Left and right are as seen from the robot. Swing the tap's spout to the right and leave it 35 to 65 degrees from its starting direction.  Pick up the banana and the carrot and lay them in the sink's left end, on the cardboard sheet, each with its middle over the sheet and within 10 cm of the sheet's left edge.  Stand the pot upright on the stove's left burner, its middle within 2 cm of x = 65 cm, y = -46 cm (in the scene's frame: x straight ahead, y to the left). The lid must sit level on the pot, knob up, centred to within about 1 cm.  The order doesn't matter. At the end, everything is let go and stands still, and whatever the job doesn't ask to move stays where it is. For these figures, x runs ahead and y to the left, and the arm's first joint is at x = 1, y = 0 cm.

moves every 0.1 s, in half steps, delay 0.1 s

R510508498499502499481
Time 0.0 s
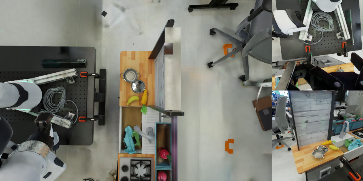C587 R417640225472593525509476597084e331539250

R517514496499502499481
R546538490494506495484
R574560486492510491494
R607588483489516488500
R629606482487520488500
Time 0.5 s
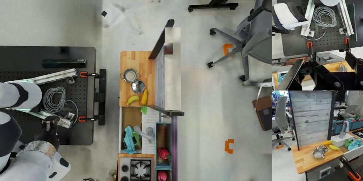C587 R423645222476594523510479597065e336539249

R645620479485522487500
R652624478484524488500
R657624474482524490500
R660622471482526490500
R664622470481526488500
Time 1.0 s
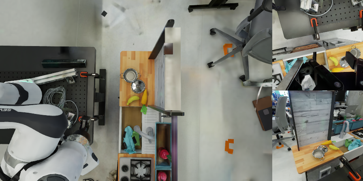C587 R446666218488598515520487597065e359538246

R665624468481526488500
R665624468482524490500
R665626465482524490500
R664624461485520492500
R662622457488518495500
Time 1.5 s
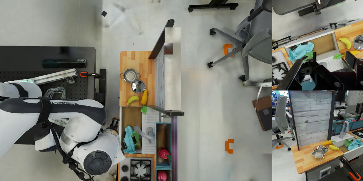C587 R472687213497600505532497595065e388548245

R648608455493514496500
R635596457496510496500
R614576463498508496500
R596562468500506497500
R578546473501506496500
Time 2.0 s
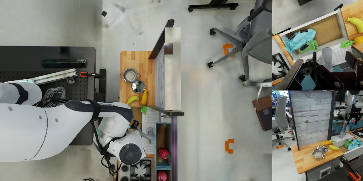C587 R493705206498600499537501593065e410565243

R564534480
R550526486
R541520491
R530512497
R521506500504504501500
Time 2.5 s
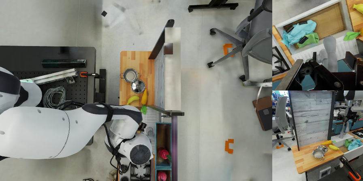C587 R502711202500600498538502593065e416573241

R516502503504504501500
R512498505504504501500
R509498505504504501500
R507498504504504501500
R507500504
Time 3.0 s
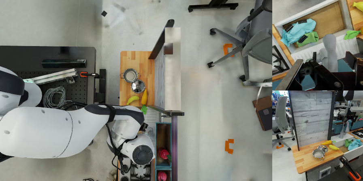C587 R503711202500600499538501592065e417575241

R506500503
hold
hold
hold
hold
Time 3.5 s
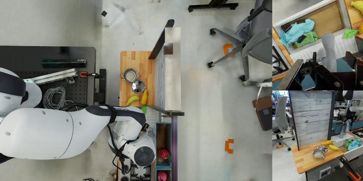C587 R504711202500600500539500592065e418575241

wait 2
R499500499500500500460
R499500499500500500460
R498500493500490500463
R497500489500480500474
R494502476500460500484
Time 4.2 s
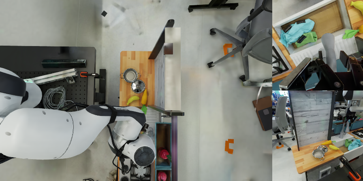C587 R504711202500600500539500592037e418575240

R492502464500442500493
R493500451500424500500
R494500441497414500500
R499500438497408500500
R507502439497404500500
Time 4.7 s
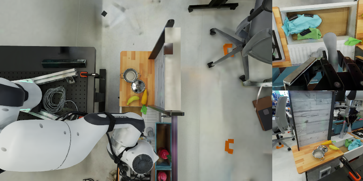C587 R503711196500600502504498600025e416576235

R514502445497408500500
R518504449497412500500
R518504459496428502500
R517504467496442502500
R513504479496462502500
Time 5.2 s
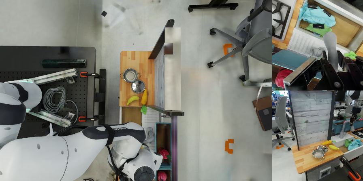C587 R504711188500600502456498590025e416578227

R509504487497474500500
R507504493497484500500
R503504494496488502500
R501502493496490502500
R501502493496490502500
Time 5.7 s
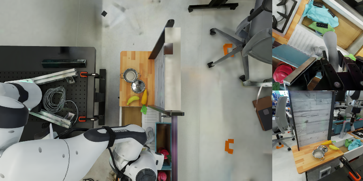C587 R506712186500600502448498585025e416580226

R500502494497492500500
R501502496497494500500
hold
hold
hold
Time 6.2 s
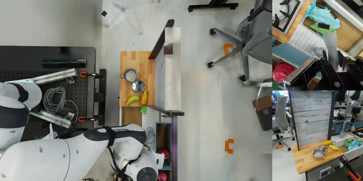C587 R506712186499600500444499583025e416580226

hold
hold
R485492489500500500534
R472484480500500500534
R444472466500502500531
R420458455500502500522
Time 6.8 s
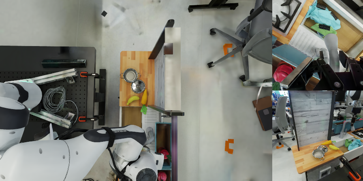C587 R505712184499600500444499583042e415580225

R414458474500502500512
R416462497
R435486549
R453510592500502497500
R466538636500504497500
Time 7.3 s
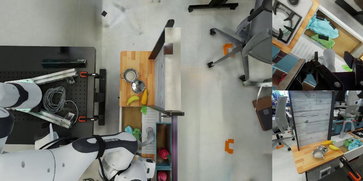C587 R495709179498600501444498583059e411574223

R475554663497510497500
R478562677497512497500
R500500500500500500500
R500500500500500500500
R497508519
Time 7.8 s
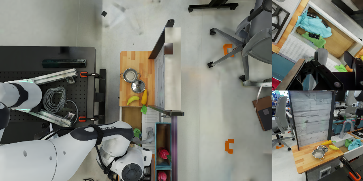C587 R492713188497600501444498583059e411573226

R496508523
R494504513
R495500506
R495498503
R495498503
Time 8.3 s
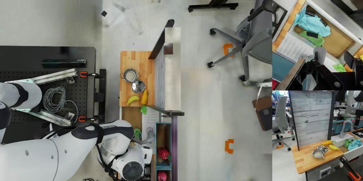C587 R492714191497600502443497582059e411573226

R477496501
R462494498
R438492501
R421488501
R430492524497504497500
R442496544
R468514584498504496500
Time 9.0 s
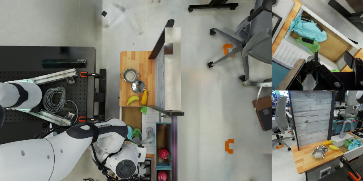C587 R483716192496600501443496582059e410571228

R491528615498508496500
R508542644498510496500
R517552658498512496500
R521562659498512496500
R522570652498514496500
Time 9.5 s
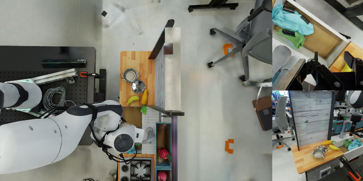C587 R484723214497600501445497584059e413570235

R524574647498514496500
R526574642498514496500
R527566623498514496500
R530558607498514496500
R528544571498512496500
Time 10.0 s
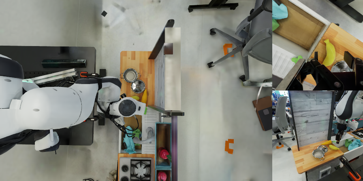C587 R486735244497600501449498586059e420578248

R524532543498512496500
R521518513498510496500
R517510496498510496500
R512504489500508497500
R511502491500508497500
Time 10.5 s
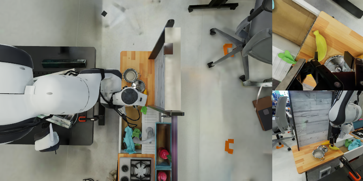C587 R489740253498600500450499587059e423582253

R508504494500508497500
R507504495500508497500
R505504497500506497500
R504504498
hold
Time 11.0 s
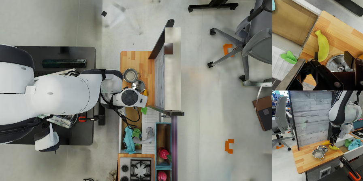C587 R489740252499600500453499588059e423583253

hold
hold
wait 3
R500514497
R503530494
R504544493
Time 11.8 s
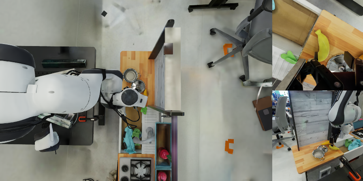C587 R490741251499600500453500589059e423584254

R507550493
R508548494
R508534494
R510526495
R508520497
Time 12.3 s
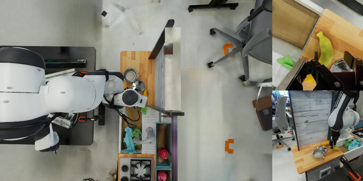C587 R490748251499600499454500589059e426589254

R507518495
R507516495
R505518494
R505520494
R504518496
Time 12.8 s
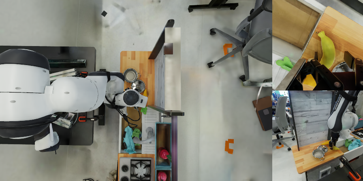C587 R491751250499600499454500589059e427592254

R504512496
R503508497
R503504497
hold
hold
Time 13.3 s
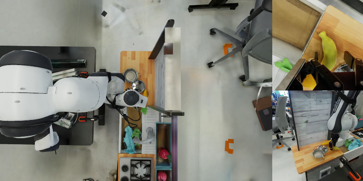C587 R491753250499600499454500589059e427594254

hold
hold
R499500504
R500500506
R500500506
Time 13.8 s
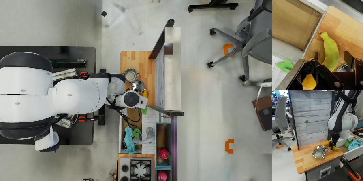C587 R491753249499600500454500589059e427594253

hold
hold
hold
hold
R499500499499500499460
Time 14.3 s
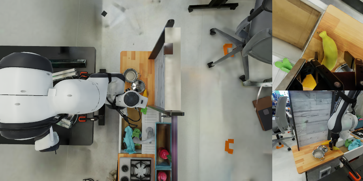C587 R491753250499600500454499589059e427594253

R499500499499500499460
R499500499499500499460
R499500499500500500460
R497500500500500500464
R497500500500500500471
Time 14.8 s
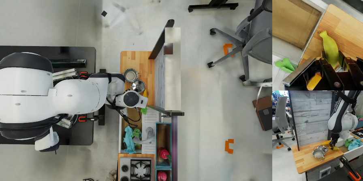C587 R492753250500600500454500589028e427594253

R497500500500500500473
R497500500500500500473
R497484500500500500473
R497468500
R496436499
R496406499
R493398499
R487400499
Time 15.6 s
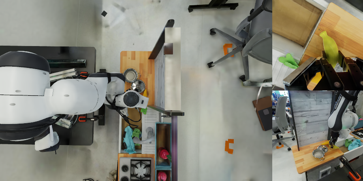C587 R493748250502600500453501589027e426591253

R479426500500500506490
R474452499499500507490
R474470499499500507490
R477482498499500507490
R480484498499500507490
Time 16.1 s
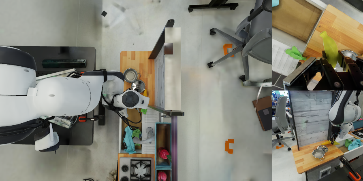C587 R494739250502600500453501588027e423583253

R483482498499500507490
R489482498
R493484499
R496490499
R497496497
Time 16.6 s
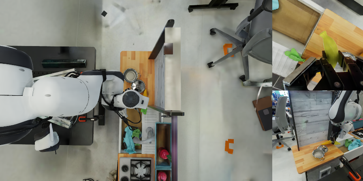C587 R492737250499600500453499588027e422582253

hold
R500504500
R501504501
R503504503
R504504501
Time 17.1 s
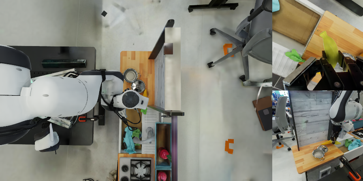C587 R491737250499600500453499588027e422581253

R504504501
R503504500
R503504500
R504504498
R503504494501508499490
R504506490501514499490
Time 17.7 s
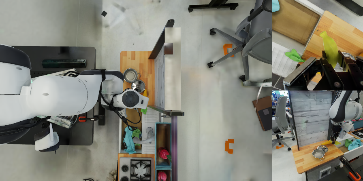C587 R491737250499600500454500589027e422581253

R503506476501534499490
R505508464501552499490
R504510450501572499490
R507514442501586499490
R508516437501596499490
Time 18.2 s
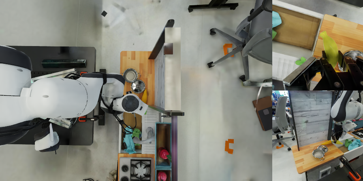C587 R490737243499600499479501598027e422581252

R509518439501600499490
R511520440501600499490
R511520443503600500490
R513528444505598497490
R514534445510596495490
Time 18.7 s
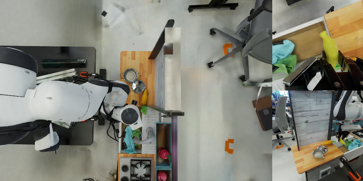C587 R490738230500600499540501592027e423583252

R517556457515582489490
R521576465520572483490
R529602483527548473490
R535624499532530464490
R536628508532514461490
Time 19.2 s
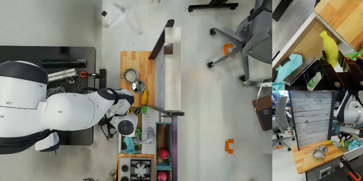C587 R492747224508599507575490565027e425591243

R537624506530508460490
R540606501526506465490
R543590501522506466490
R541570499517506472490
R540556501511504475490
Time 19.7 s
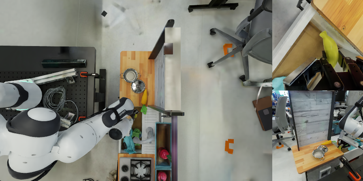C587 R494766226525594524574465558027e422610217

R535542499507504480490
R533532500506502481490
R527522497503502484490
R522512493501502487490
R517512493500502492490
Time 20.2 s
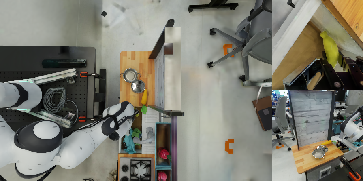C587 R497772227533590529571456555027e418621209

R515512495498502493490
R514510496498502493490
R513510498498502493490
R510508498
R506508500
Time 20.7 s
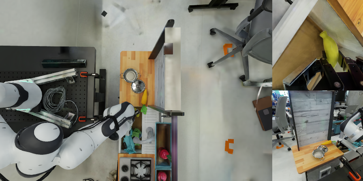C587 R498772227536589528570455555027e417623208

R501504499
hold
hold
hold
hold
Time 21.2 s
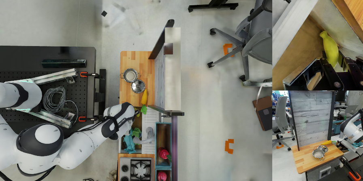C587 R499773227537588528570453554027e416626207

hold
R499498499499500501518
R499498499499500501518
R499496499499500501518
R499496499499500501511
hold
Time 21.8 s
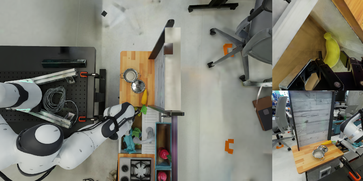C587 R499773227537588528570453554044e416626207

hold
R496482496496500507500
R493466493492500512500
R482426487483500525500
R475386486476502535500
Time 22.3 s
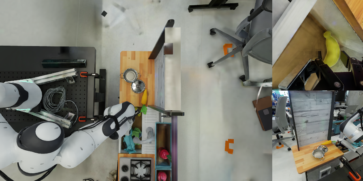C587 R499773226535590526570456556045e418622211

R467346486469502547500
R461314487465506554500
R456322504467518549500
R449344521472530540500
R440400551480546525500
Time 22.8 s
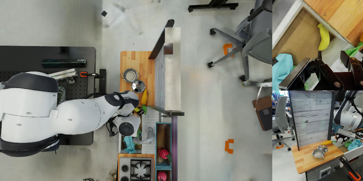C587 R500748224514599506578485561045e427597244

R436452566485558516500
R459488582486570506500
R489504593486578498500
R531508592483580492500
R560516583480580490500
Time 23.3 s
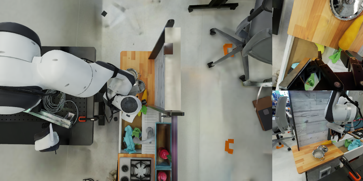C587 R499736243510599491596493525045e422589274

R564524557480566493500
R561530533481552497500
R538534502489534501500
R519534479493520505500
R500530467496514507500
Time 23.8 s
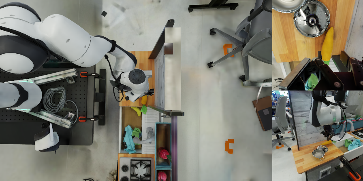C587 R510736256513597480599487499045e418597292

R493524466499510507500
R487522475500508508500
R486520482500506508500
R489518485502506507500
R494514489
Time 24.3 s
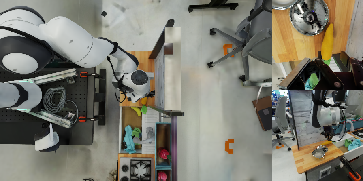C587 R510738252510597478599489495045e419600292

R495508493
hold
hold
R500498506
R499498504
R499498504
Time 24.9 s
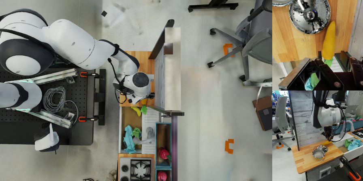C587 R510739251509597478599490494045e420601291

R497500503
R497498503
hold
hold
hold
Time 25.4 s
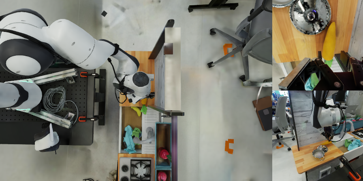C587 R510740252508597478599490494045e420602291

R500512497501498501519
R501528493503498500519
R504540490504496501516
R508546485503494500506
R515546484501492499500
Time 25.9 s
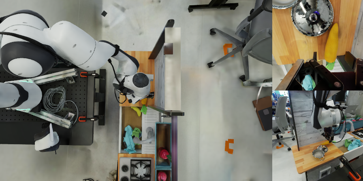C587 R509742252507598480599492493064e421602290

R515536486501492499500
R516532488500492497500
R516528491500492497500
R516528491500492497500
R516526491500492497500
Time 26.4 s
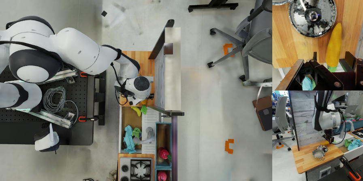C587 R509747250506598481600493494064e423606287

R515526489500492497500
R514528488500492497500
R512524489500492497500
R511520491500492497500
R512516492498492496500
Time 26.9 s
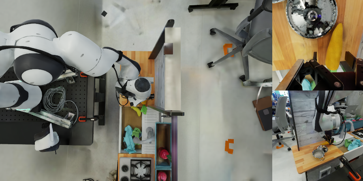C587 R509750250506598482600493494064e424608286

R511512494498494496500
R511510494498494496500
R509510492498494496500
R508510494498494496500
R505508494
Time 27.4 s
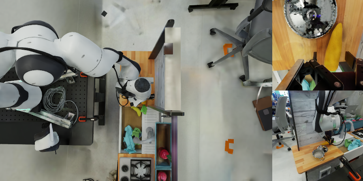C587 R510751249507598482600492496064e424609285

R504506498
hold
hold
R500496503
hold
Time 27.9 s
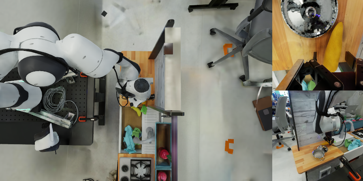C587 R511752249508598481600491498064e425610285

hold
hold
hold
hold
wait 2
R497498500501500501460
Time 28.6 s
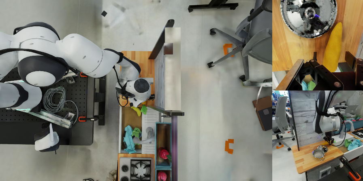C587 R511752249508598482600491498064e425610285

R497498500501500501460
R497498500501500501460
R497498500501502501460
R497498500501502501460
R497498500501502501469
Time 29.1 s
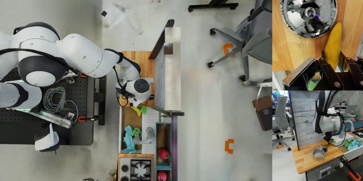C587 R511752249508598482600491498029e425610285

R499500501501500501472
R497500503501500501472
R497500503501500501472
R497500503
R497484503
R497468503
R496436502
R494410500
R491408498
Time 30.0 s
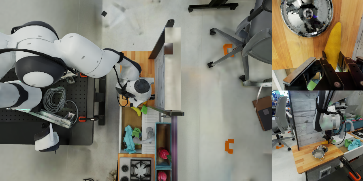C587 R512747249509598484599490497027e424606285

R487414496
R483444495495500503490
R480470493493498505490
R481488491492498503490
R484496488490498505490
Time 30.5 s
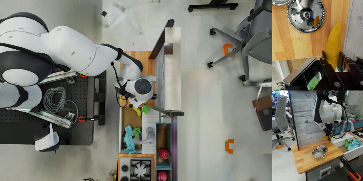C587 R512737251509599486599490496027e422598285

R489496488492498503490
R494494486490498502490
R497496489493498502490
R498498493
hold
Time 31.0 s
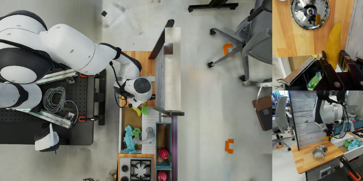C587 R511736249508598483600491499027e421597286

hold
hold
hold
hold
R481500494501494501490
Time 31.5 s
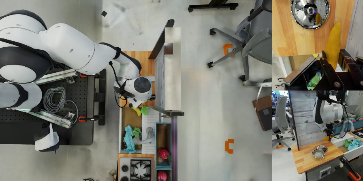C587 R511736249508598482600492498027e421597286

R464498486504484501490
R425494467510464504490
R395488452514448505490
R386486433520436507490
R389482417525428509490
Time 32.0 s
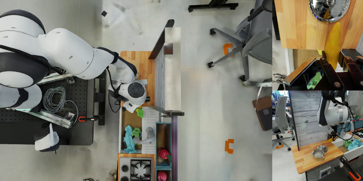C587 R500738243506599484599497513027e422593281

R427484408525430509490
R462490402520434507490
R494516408514442505490
R507546423509448505490
R515584457503462505490
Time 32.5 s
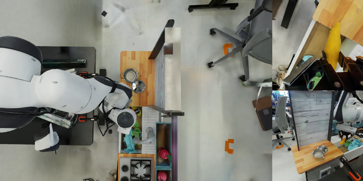C587 R487739223500600496587502549027e424586259

R520620478497474503490
R524640494493484502490
R524648500490488499490
R528632496488492495490
R529614494490496493490
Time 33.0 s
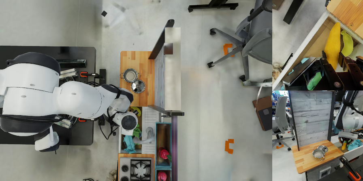C587 R485757219495600495580507560027e429599255

R532590494491498492490
R532570494493500493490
R531554493494500492490
R528544490494500492490
R525530490494500492490
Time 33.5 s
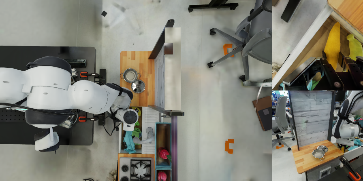C587 R486771219495600491579509560027e431613256

R522522490495500493490
R519514490495500493490
R519510490495500493490
R516508491497500495490
R516508491497498495490
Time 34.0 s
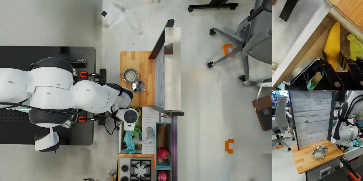C587 R487773219496599491580509560027e431616256

R512510492
R508508494
R505506497
R501502499
hold
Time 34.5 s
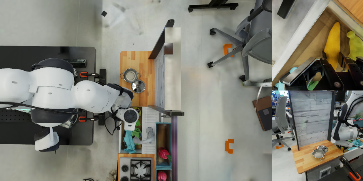C587 R489774218498599489579508560027e431617256

hold
hold
R500498500500500500528
R500498500500500500528
R500498500500500500528
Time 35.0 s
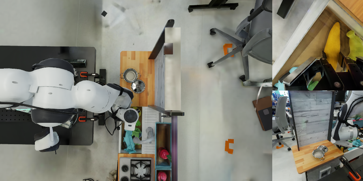C587 R489774218499599489579508560035e431618256

R499498501500500500520
R499498501500500500510
hold
hold
hold
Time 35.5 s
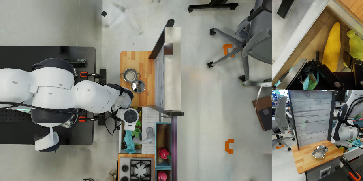C587 R489774218499599489579508560054e431617256

R499482501
R499466504503500500500
R497426506507500501500
R496386510511500499500
R491344516516500501500
R484318521520498502500
R476330545520496505500
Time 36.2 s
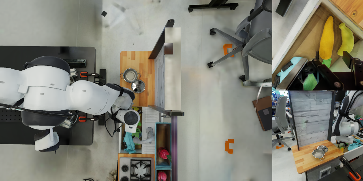C587 R493762217502599490580505560054e430608256

R470350564519492506500
R467392602513488506500
R466430634507484507500
R468462667502480507500
R473482686497478506500
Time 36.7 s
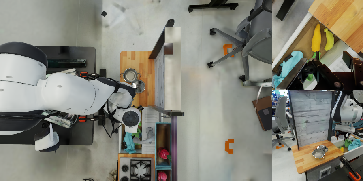C587 R494740229502600497577500564054e425588259

R479488691495478503500
R486488683493480502500
R490486673492480500500
R493486663490480499500
R496488660490480499500
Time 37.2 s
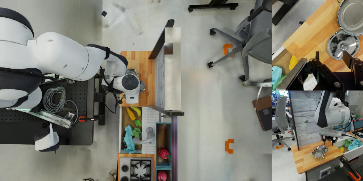C587 R492740266502600494566503575054e420586279

R502492660490482499500
R504496643490484499500
R507502624490486502500
R507506585492490503500
R507508552492494503500
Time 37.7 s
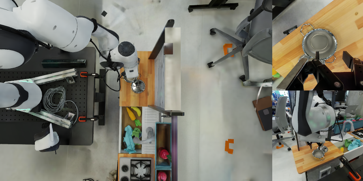C587 R492738297505599491556505582054e413587295

R508508518495498503500
R506506500
R504504493
R501502493
R500502497
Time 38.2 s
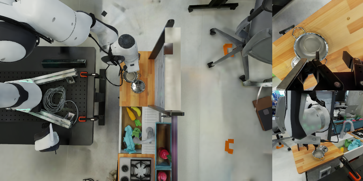C587 R493738301507599489555506584054e411589299

hold
hold
hold
hold
hold
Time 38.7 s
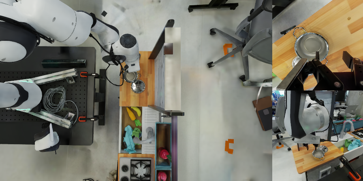C587 R493738301504599488555508583054e411590299

hold
hold
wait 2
R501514499500500500479
R501530496500500500479
R504542493500500500483
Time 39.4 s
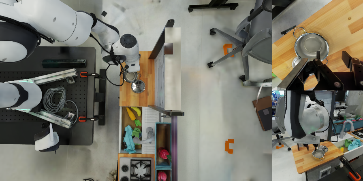C587 R493739301504599488555508583046e412591299

R507548493500500500493
R508546497
R509532502
R510526507
R509522508505500497500
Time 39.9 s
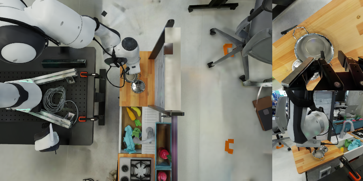C587 R493746298503599485555511583034e414596299

R508522509505500497500
R506520508505500497500
R507522507505500497500
R507522507505500497500
R507520507505500497500
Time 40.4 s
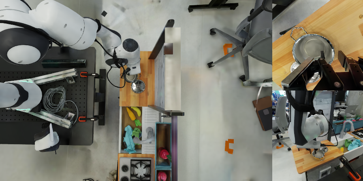C587 R493749298502599486555511583034e415598299

R507516507505500497500
R508510509507500495500
R506508511505500494500
R506504511505500494500
R505504510504500496500
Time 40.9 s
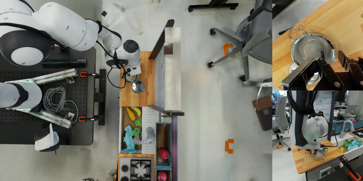C587 R494750298503599486555510583034e415600298

R502504507
R500504503
hold
hold
hold
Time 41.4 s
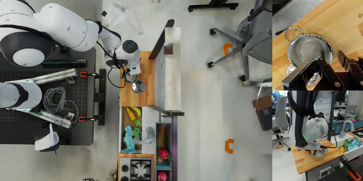C587 R494751299504599487555508583034e416600298

hold
hold
R499498501501500501466
R499498501501500501466
R499498501501498501469
R499498501500498500479
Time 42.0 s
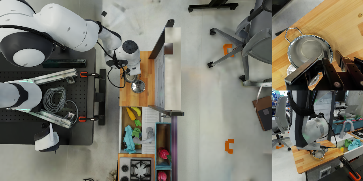C587 R494751299504599488556508583015e416600298

R499498501500498500489
R500500500500498500493
R500500500500498500493
R500500500500500500493
R500484500
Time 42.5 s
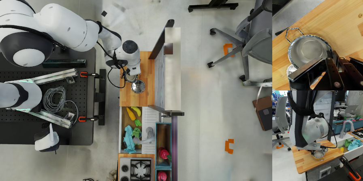C587 R494751299504599488555508583006e416600298

R500468500
R499436499
R499406499
R493400496
R485404492
R477430490497500506493
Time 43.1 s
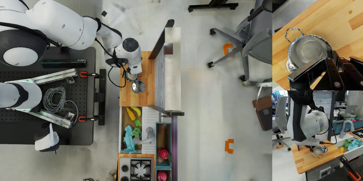C587 R497742300507599490555505583006e414595297

R475456489495500506493
R475474486495500506493
R478484486495498506493
R482486487493498505493
R485486489495500503493
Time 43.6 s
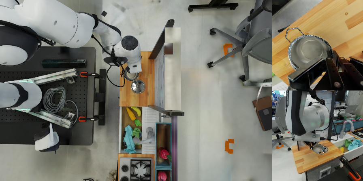C587 R496737300506599490555505583006e412589297

R488484492
R491486495
R496490496
R498496496
hold
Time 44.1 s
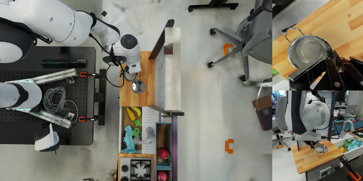C587 R494735299505599488554507584006e411587297

R501504499
R501504501
R503504503
R503504503
R503504503
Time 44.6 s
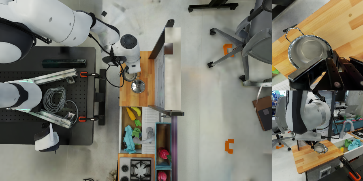C587 R494735299504599488555508583006e411587297

R503504503
R503504503
R503504503
R501504493
R498502482500498500493
R489502447500496500493
R480500412500492500493
R467494369501488499493
R456486340503486500493
R447480326504484501493
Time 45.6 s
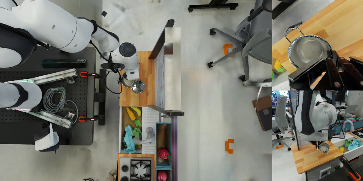C587 R491737286504599486554510583006e413586293

R441474326506484500493
R440472330506482500493
R440472336507482498493
R440472339505482497493
R442472337505482497493
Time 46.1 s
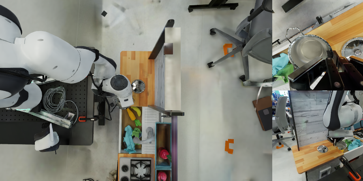C587 R482736251504599486548510587006e418579274

R446474336504482498493
R450474334503482497493
R464474331504482496493
R474476329504482496493
R492478326504482496493
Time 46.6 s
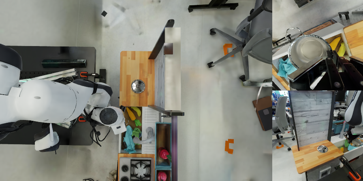C587 R472734218504599488542509590006e418575251

R507478324501482496493
R532482327501482496493
R547486330503482497493
R570494335501484499493
R587502334501484499493
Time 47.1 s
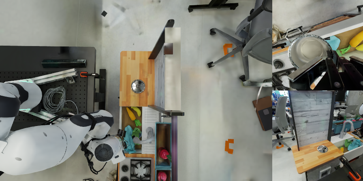C587 R473729185506599489535508593006e414575230

R606510340501484499493
R620518345503484500493
R631522354503484500493
R638524361501486499493
R628538381501488499493
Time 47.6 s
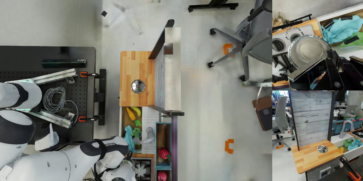C587 R489726157506599490529508595006e415586218

R615552402500488497493
R589572427500490497493
R569582447501492496493
R549582463501492496493
R537574474501494496493
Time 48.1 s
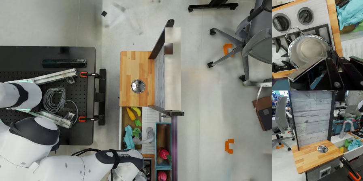C587 R503732144506599490526508596006e418606211

R529558480501494496493
R525544484503494497493
R521528489503494497493
R516518491503494497493
R514512491503494497493
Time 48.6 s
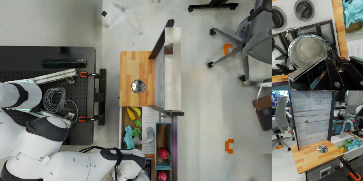C587 R506740141507599490525508596006e418618210

R511510494
R510510495
R508510497
R505510497
R504508498
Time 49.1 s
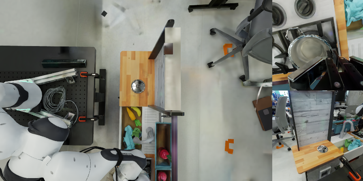C587 R507741141507599490524508597006e418621209

R503504500
hold
hold
R499502504
R499502504
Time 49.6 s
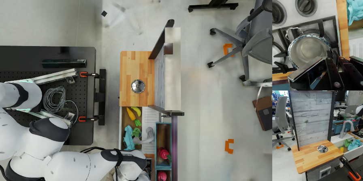C587 R508742140508599491523507597006e418623209

R499502504
R499502504
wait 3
R499500504500502500529
R499500504500502500529
R499500504500502500528
R500498500500502500518
R500494497497502500509
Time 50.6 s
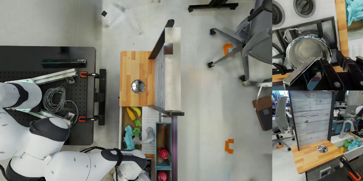C587 R508742141508599491523507597031e418623209

R500494497
R500476497
R498458496
R492434500
R482414508
R457420534500502500500
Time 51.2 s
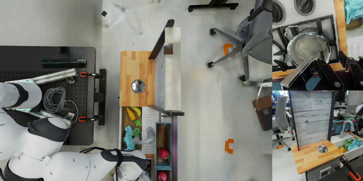C587 R509739141509599491523507597036e418619209

R432432558
R400448593
R376458623501500501500
R365462650501498499500
R358464671
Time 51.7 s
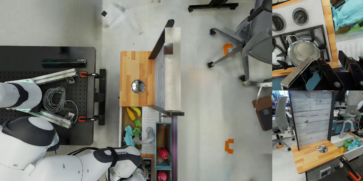C587 R501730150511599490524507597036e417599213

R359472690
R368476698504500501500
R400476698
R426474697504502496500
R454478692503500494500
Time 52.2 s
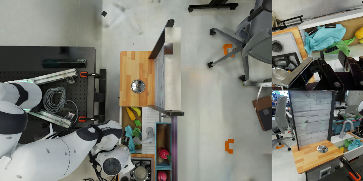C587 R482729182510599492523506597036e415579225

R476484688502500491500
R499492681501500493500
R517498679501502493500
R536506675501502493500
R550512669501502493500
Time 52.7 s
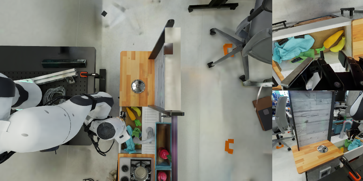C587 R479730217512599494522503597036e416573241

R560518661500502492500
R566528654500502492500
R576536649498502493500
R583542650498500493500
R580542639498500493500
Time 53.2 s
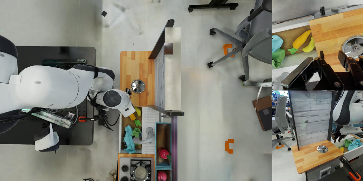C587 R489733253516599496522500598036e419577261

R574542628
R559534593
R549528562
R536518529
R526512510
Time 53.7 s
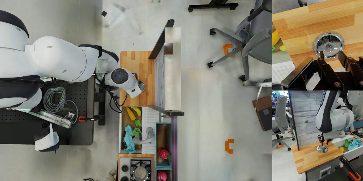C587 R496738271518598496521500598036e421584274

R518508500
R514506499
R513506504
R512506505
R512506505
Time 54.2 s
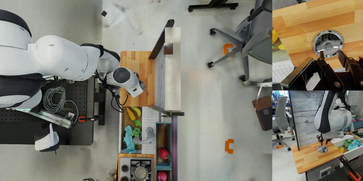C587 R498738271518598496522500598036e421585275

R507506504
R504504501
hold
hold
hold
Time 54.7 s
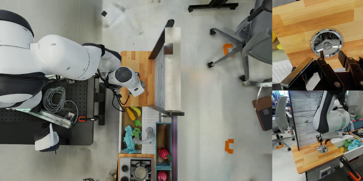C587 R499739272518598495522500597036e422587276

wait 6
R500514500
R504530498
R507546498
R511554499
R514554499
R514542499
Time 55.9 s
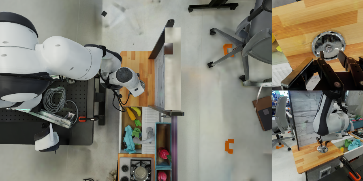C587 R499744271517598495522501598036e423590276

R516536501
R516530501
R516528501504502496500
R516526501504502496500
R514526502504502496500
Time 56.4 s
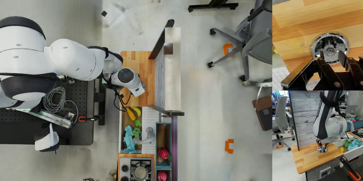C587 R500749271516599494522502598036e424595276

R514526502504500496500
R513524504504500496500
R512520505504500496500
R512514505504500496500
R509510505504500496500
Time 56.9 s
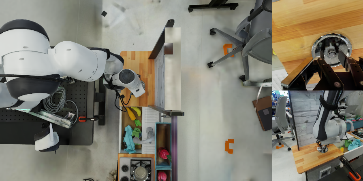C587 R501752270516599494522502597036e425598276

R509508505504500496500
R509508505504500496500
R509506502
R506506500
R503504500
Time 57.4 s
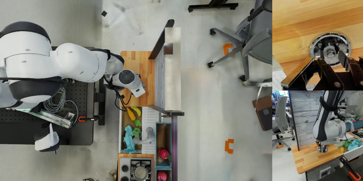C587 R501752271517598496523500597036e426599275

hold
hold
hold
hold
R499498499499498499464
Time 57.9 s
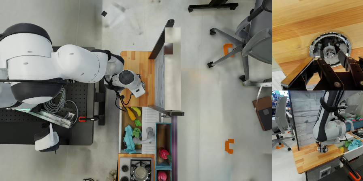C587 R502753271518598496523500597036e426599274

R499498499500500500464
R499498499500500500467
R497500497500500500478
R497500497500500500482
R497500497500500500482
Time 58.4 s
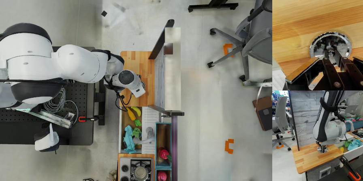C587 R502753271519598496522500597017e426599274

R497484497500500500482
R497468497
R496438499
R496406499
R491398498
R486400498
R479428497497500506490
R473454497498500509490
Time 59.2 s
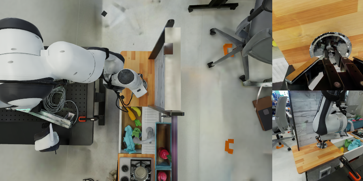C587 R505741271521598497522498597017e424591274

R473474497496500507490
R476484497496502507490
R480486495497502506490
R484486497497502506490
R487484499
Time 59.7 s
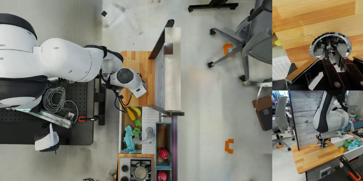C587 R503739271520598496522499598017e422588274

R492486500
R495490503
R497496503
hold
R501504499
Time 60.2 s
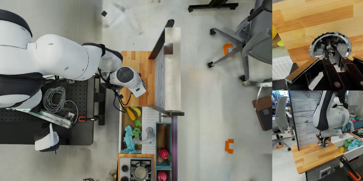C587 R502737271518598495522500598017e421585275

R501506499
R503504500
R503504500
R504504501
R504504501
R504504501
R504504501
R499502489
R494502476
R480498442501502499490
R465494410501504499490
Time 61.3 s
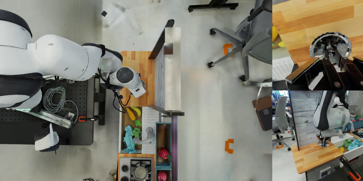C587 R501737270517598495523501597017e421585274

R451486372501504499490
R437476352501504499490
R429468345503504497490
R425462344503502497490
R424460348503502497490
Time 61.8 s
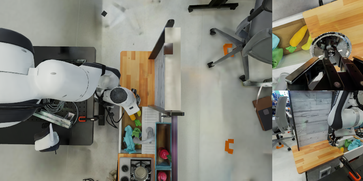C587 R492738244516598493530502595017e422582260

R427460351503502497490
R435460351503502497490
R445460349504500496490
R462462345503500494490
R473462341503502494490
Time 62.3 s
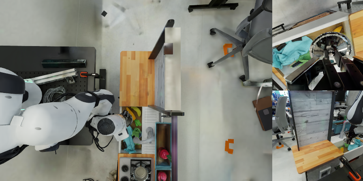C587 R479734209515599493536501593017e417577237

R490464338501502496490
R507468340503502497490
R530470341503502497490
R545474339503502497490
R563480339
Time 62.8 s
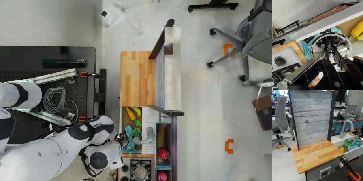C587 R476728180516598491542501591017e411576221

R578490339501500499490
R593498339501500499490
R603504340501502499490
R610508344
R612512348499500499490
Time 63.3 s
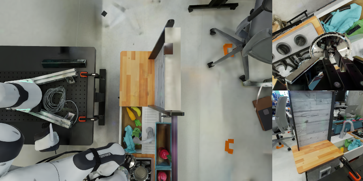C587 R488723152516598492546499589017e410584211

R602528368
R590544387497500497490
R569564417
R553574438
R539572457
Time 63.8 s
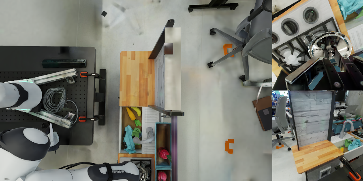C587 R501725134516598492547499588017e413602205

R529564467
R523550472
R517538475
R513522477
R509512478
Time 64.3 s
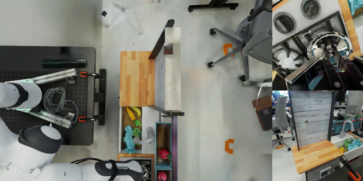C587 R505735131517598492547499588017e414617204

R506506481
R503504484
R501506484
R501506487
R500506492
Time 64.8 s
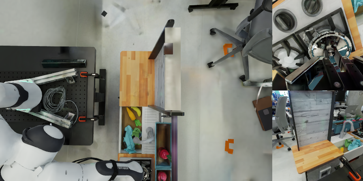C587 R506736129517598492547500588017e414620204

R501504496
hold
hold
R499502504
R499502504
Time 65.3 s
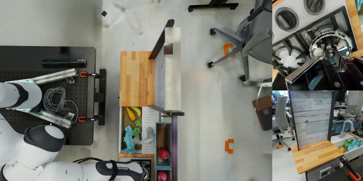C587 R506736128517598491547500588017e414622203

R499500504
R499500504
R499500504
R499500504
R499500504
R499500504501500501540
R499500504501500501540
R499500504501500501540
R499498501500500500540
R500482500500500500540
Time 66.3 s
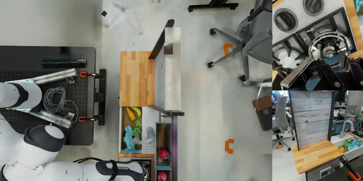C587 R506737129516598492547500588041e414621203

R501466499500500500539
R493432505500500500529
R484400512500500500520
R463382529500500500511
R444374544
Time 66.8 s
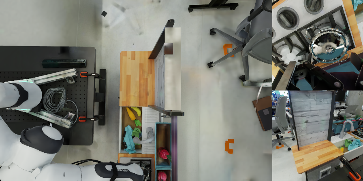C587 R506731128517598491547500588083e414616204

R439394550
R438416552
R450444541
R463468529
R476482518
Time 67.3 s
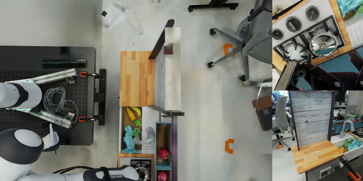C587 R500716133516598492548499588084e411595206

R485488511
R490488505
R496486502
R497484500
R497486500
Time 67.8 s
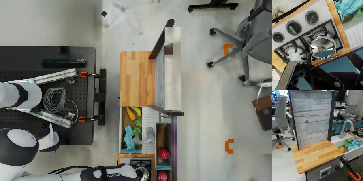C587 R498715135516598492548500588084e411592207

R497492500
hold
hold
R501504499
R503504497
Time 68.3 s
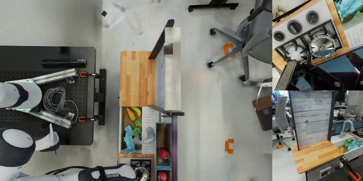C587 R497713136517598491547500588084e410590207

R504502496
R504502496
R504502496
R505502497
R504502498
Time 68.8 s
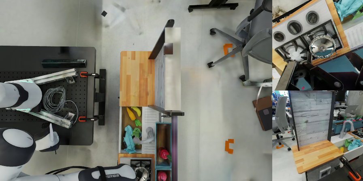C587 R497713136517598491547500588084e410590207

R504502498
R504502496
R504502496
R503502497
R503504497
R501506499
R501506499
R501504499
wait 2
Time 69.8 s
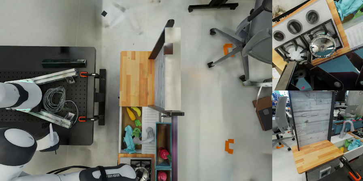C587 R498714135517598491547500588084e410590207

hold
hold
hold
hold
hold
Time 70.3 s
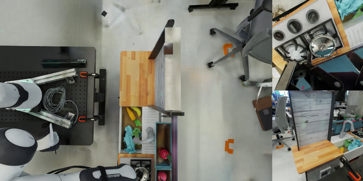C587 R498714135517598491547500588084e410591207

done
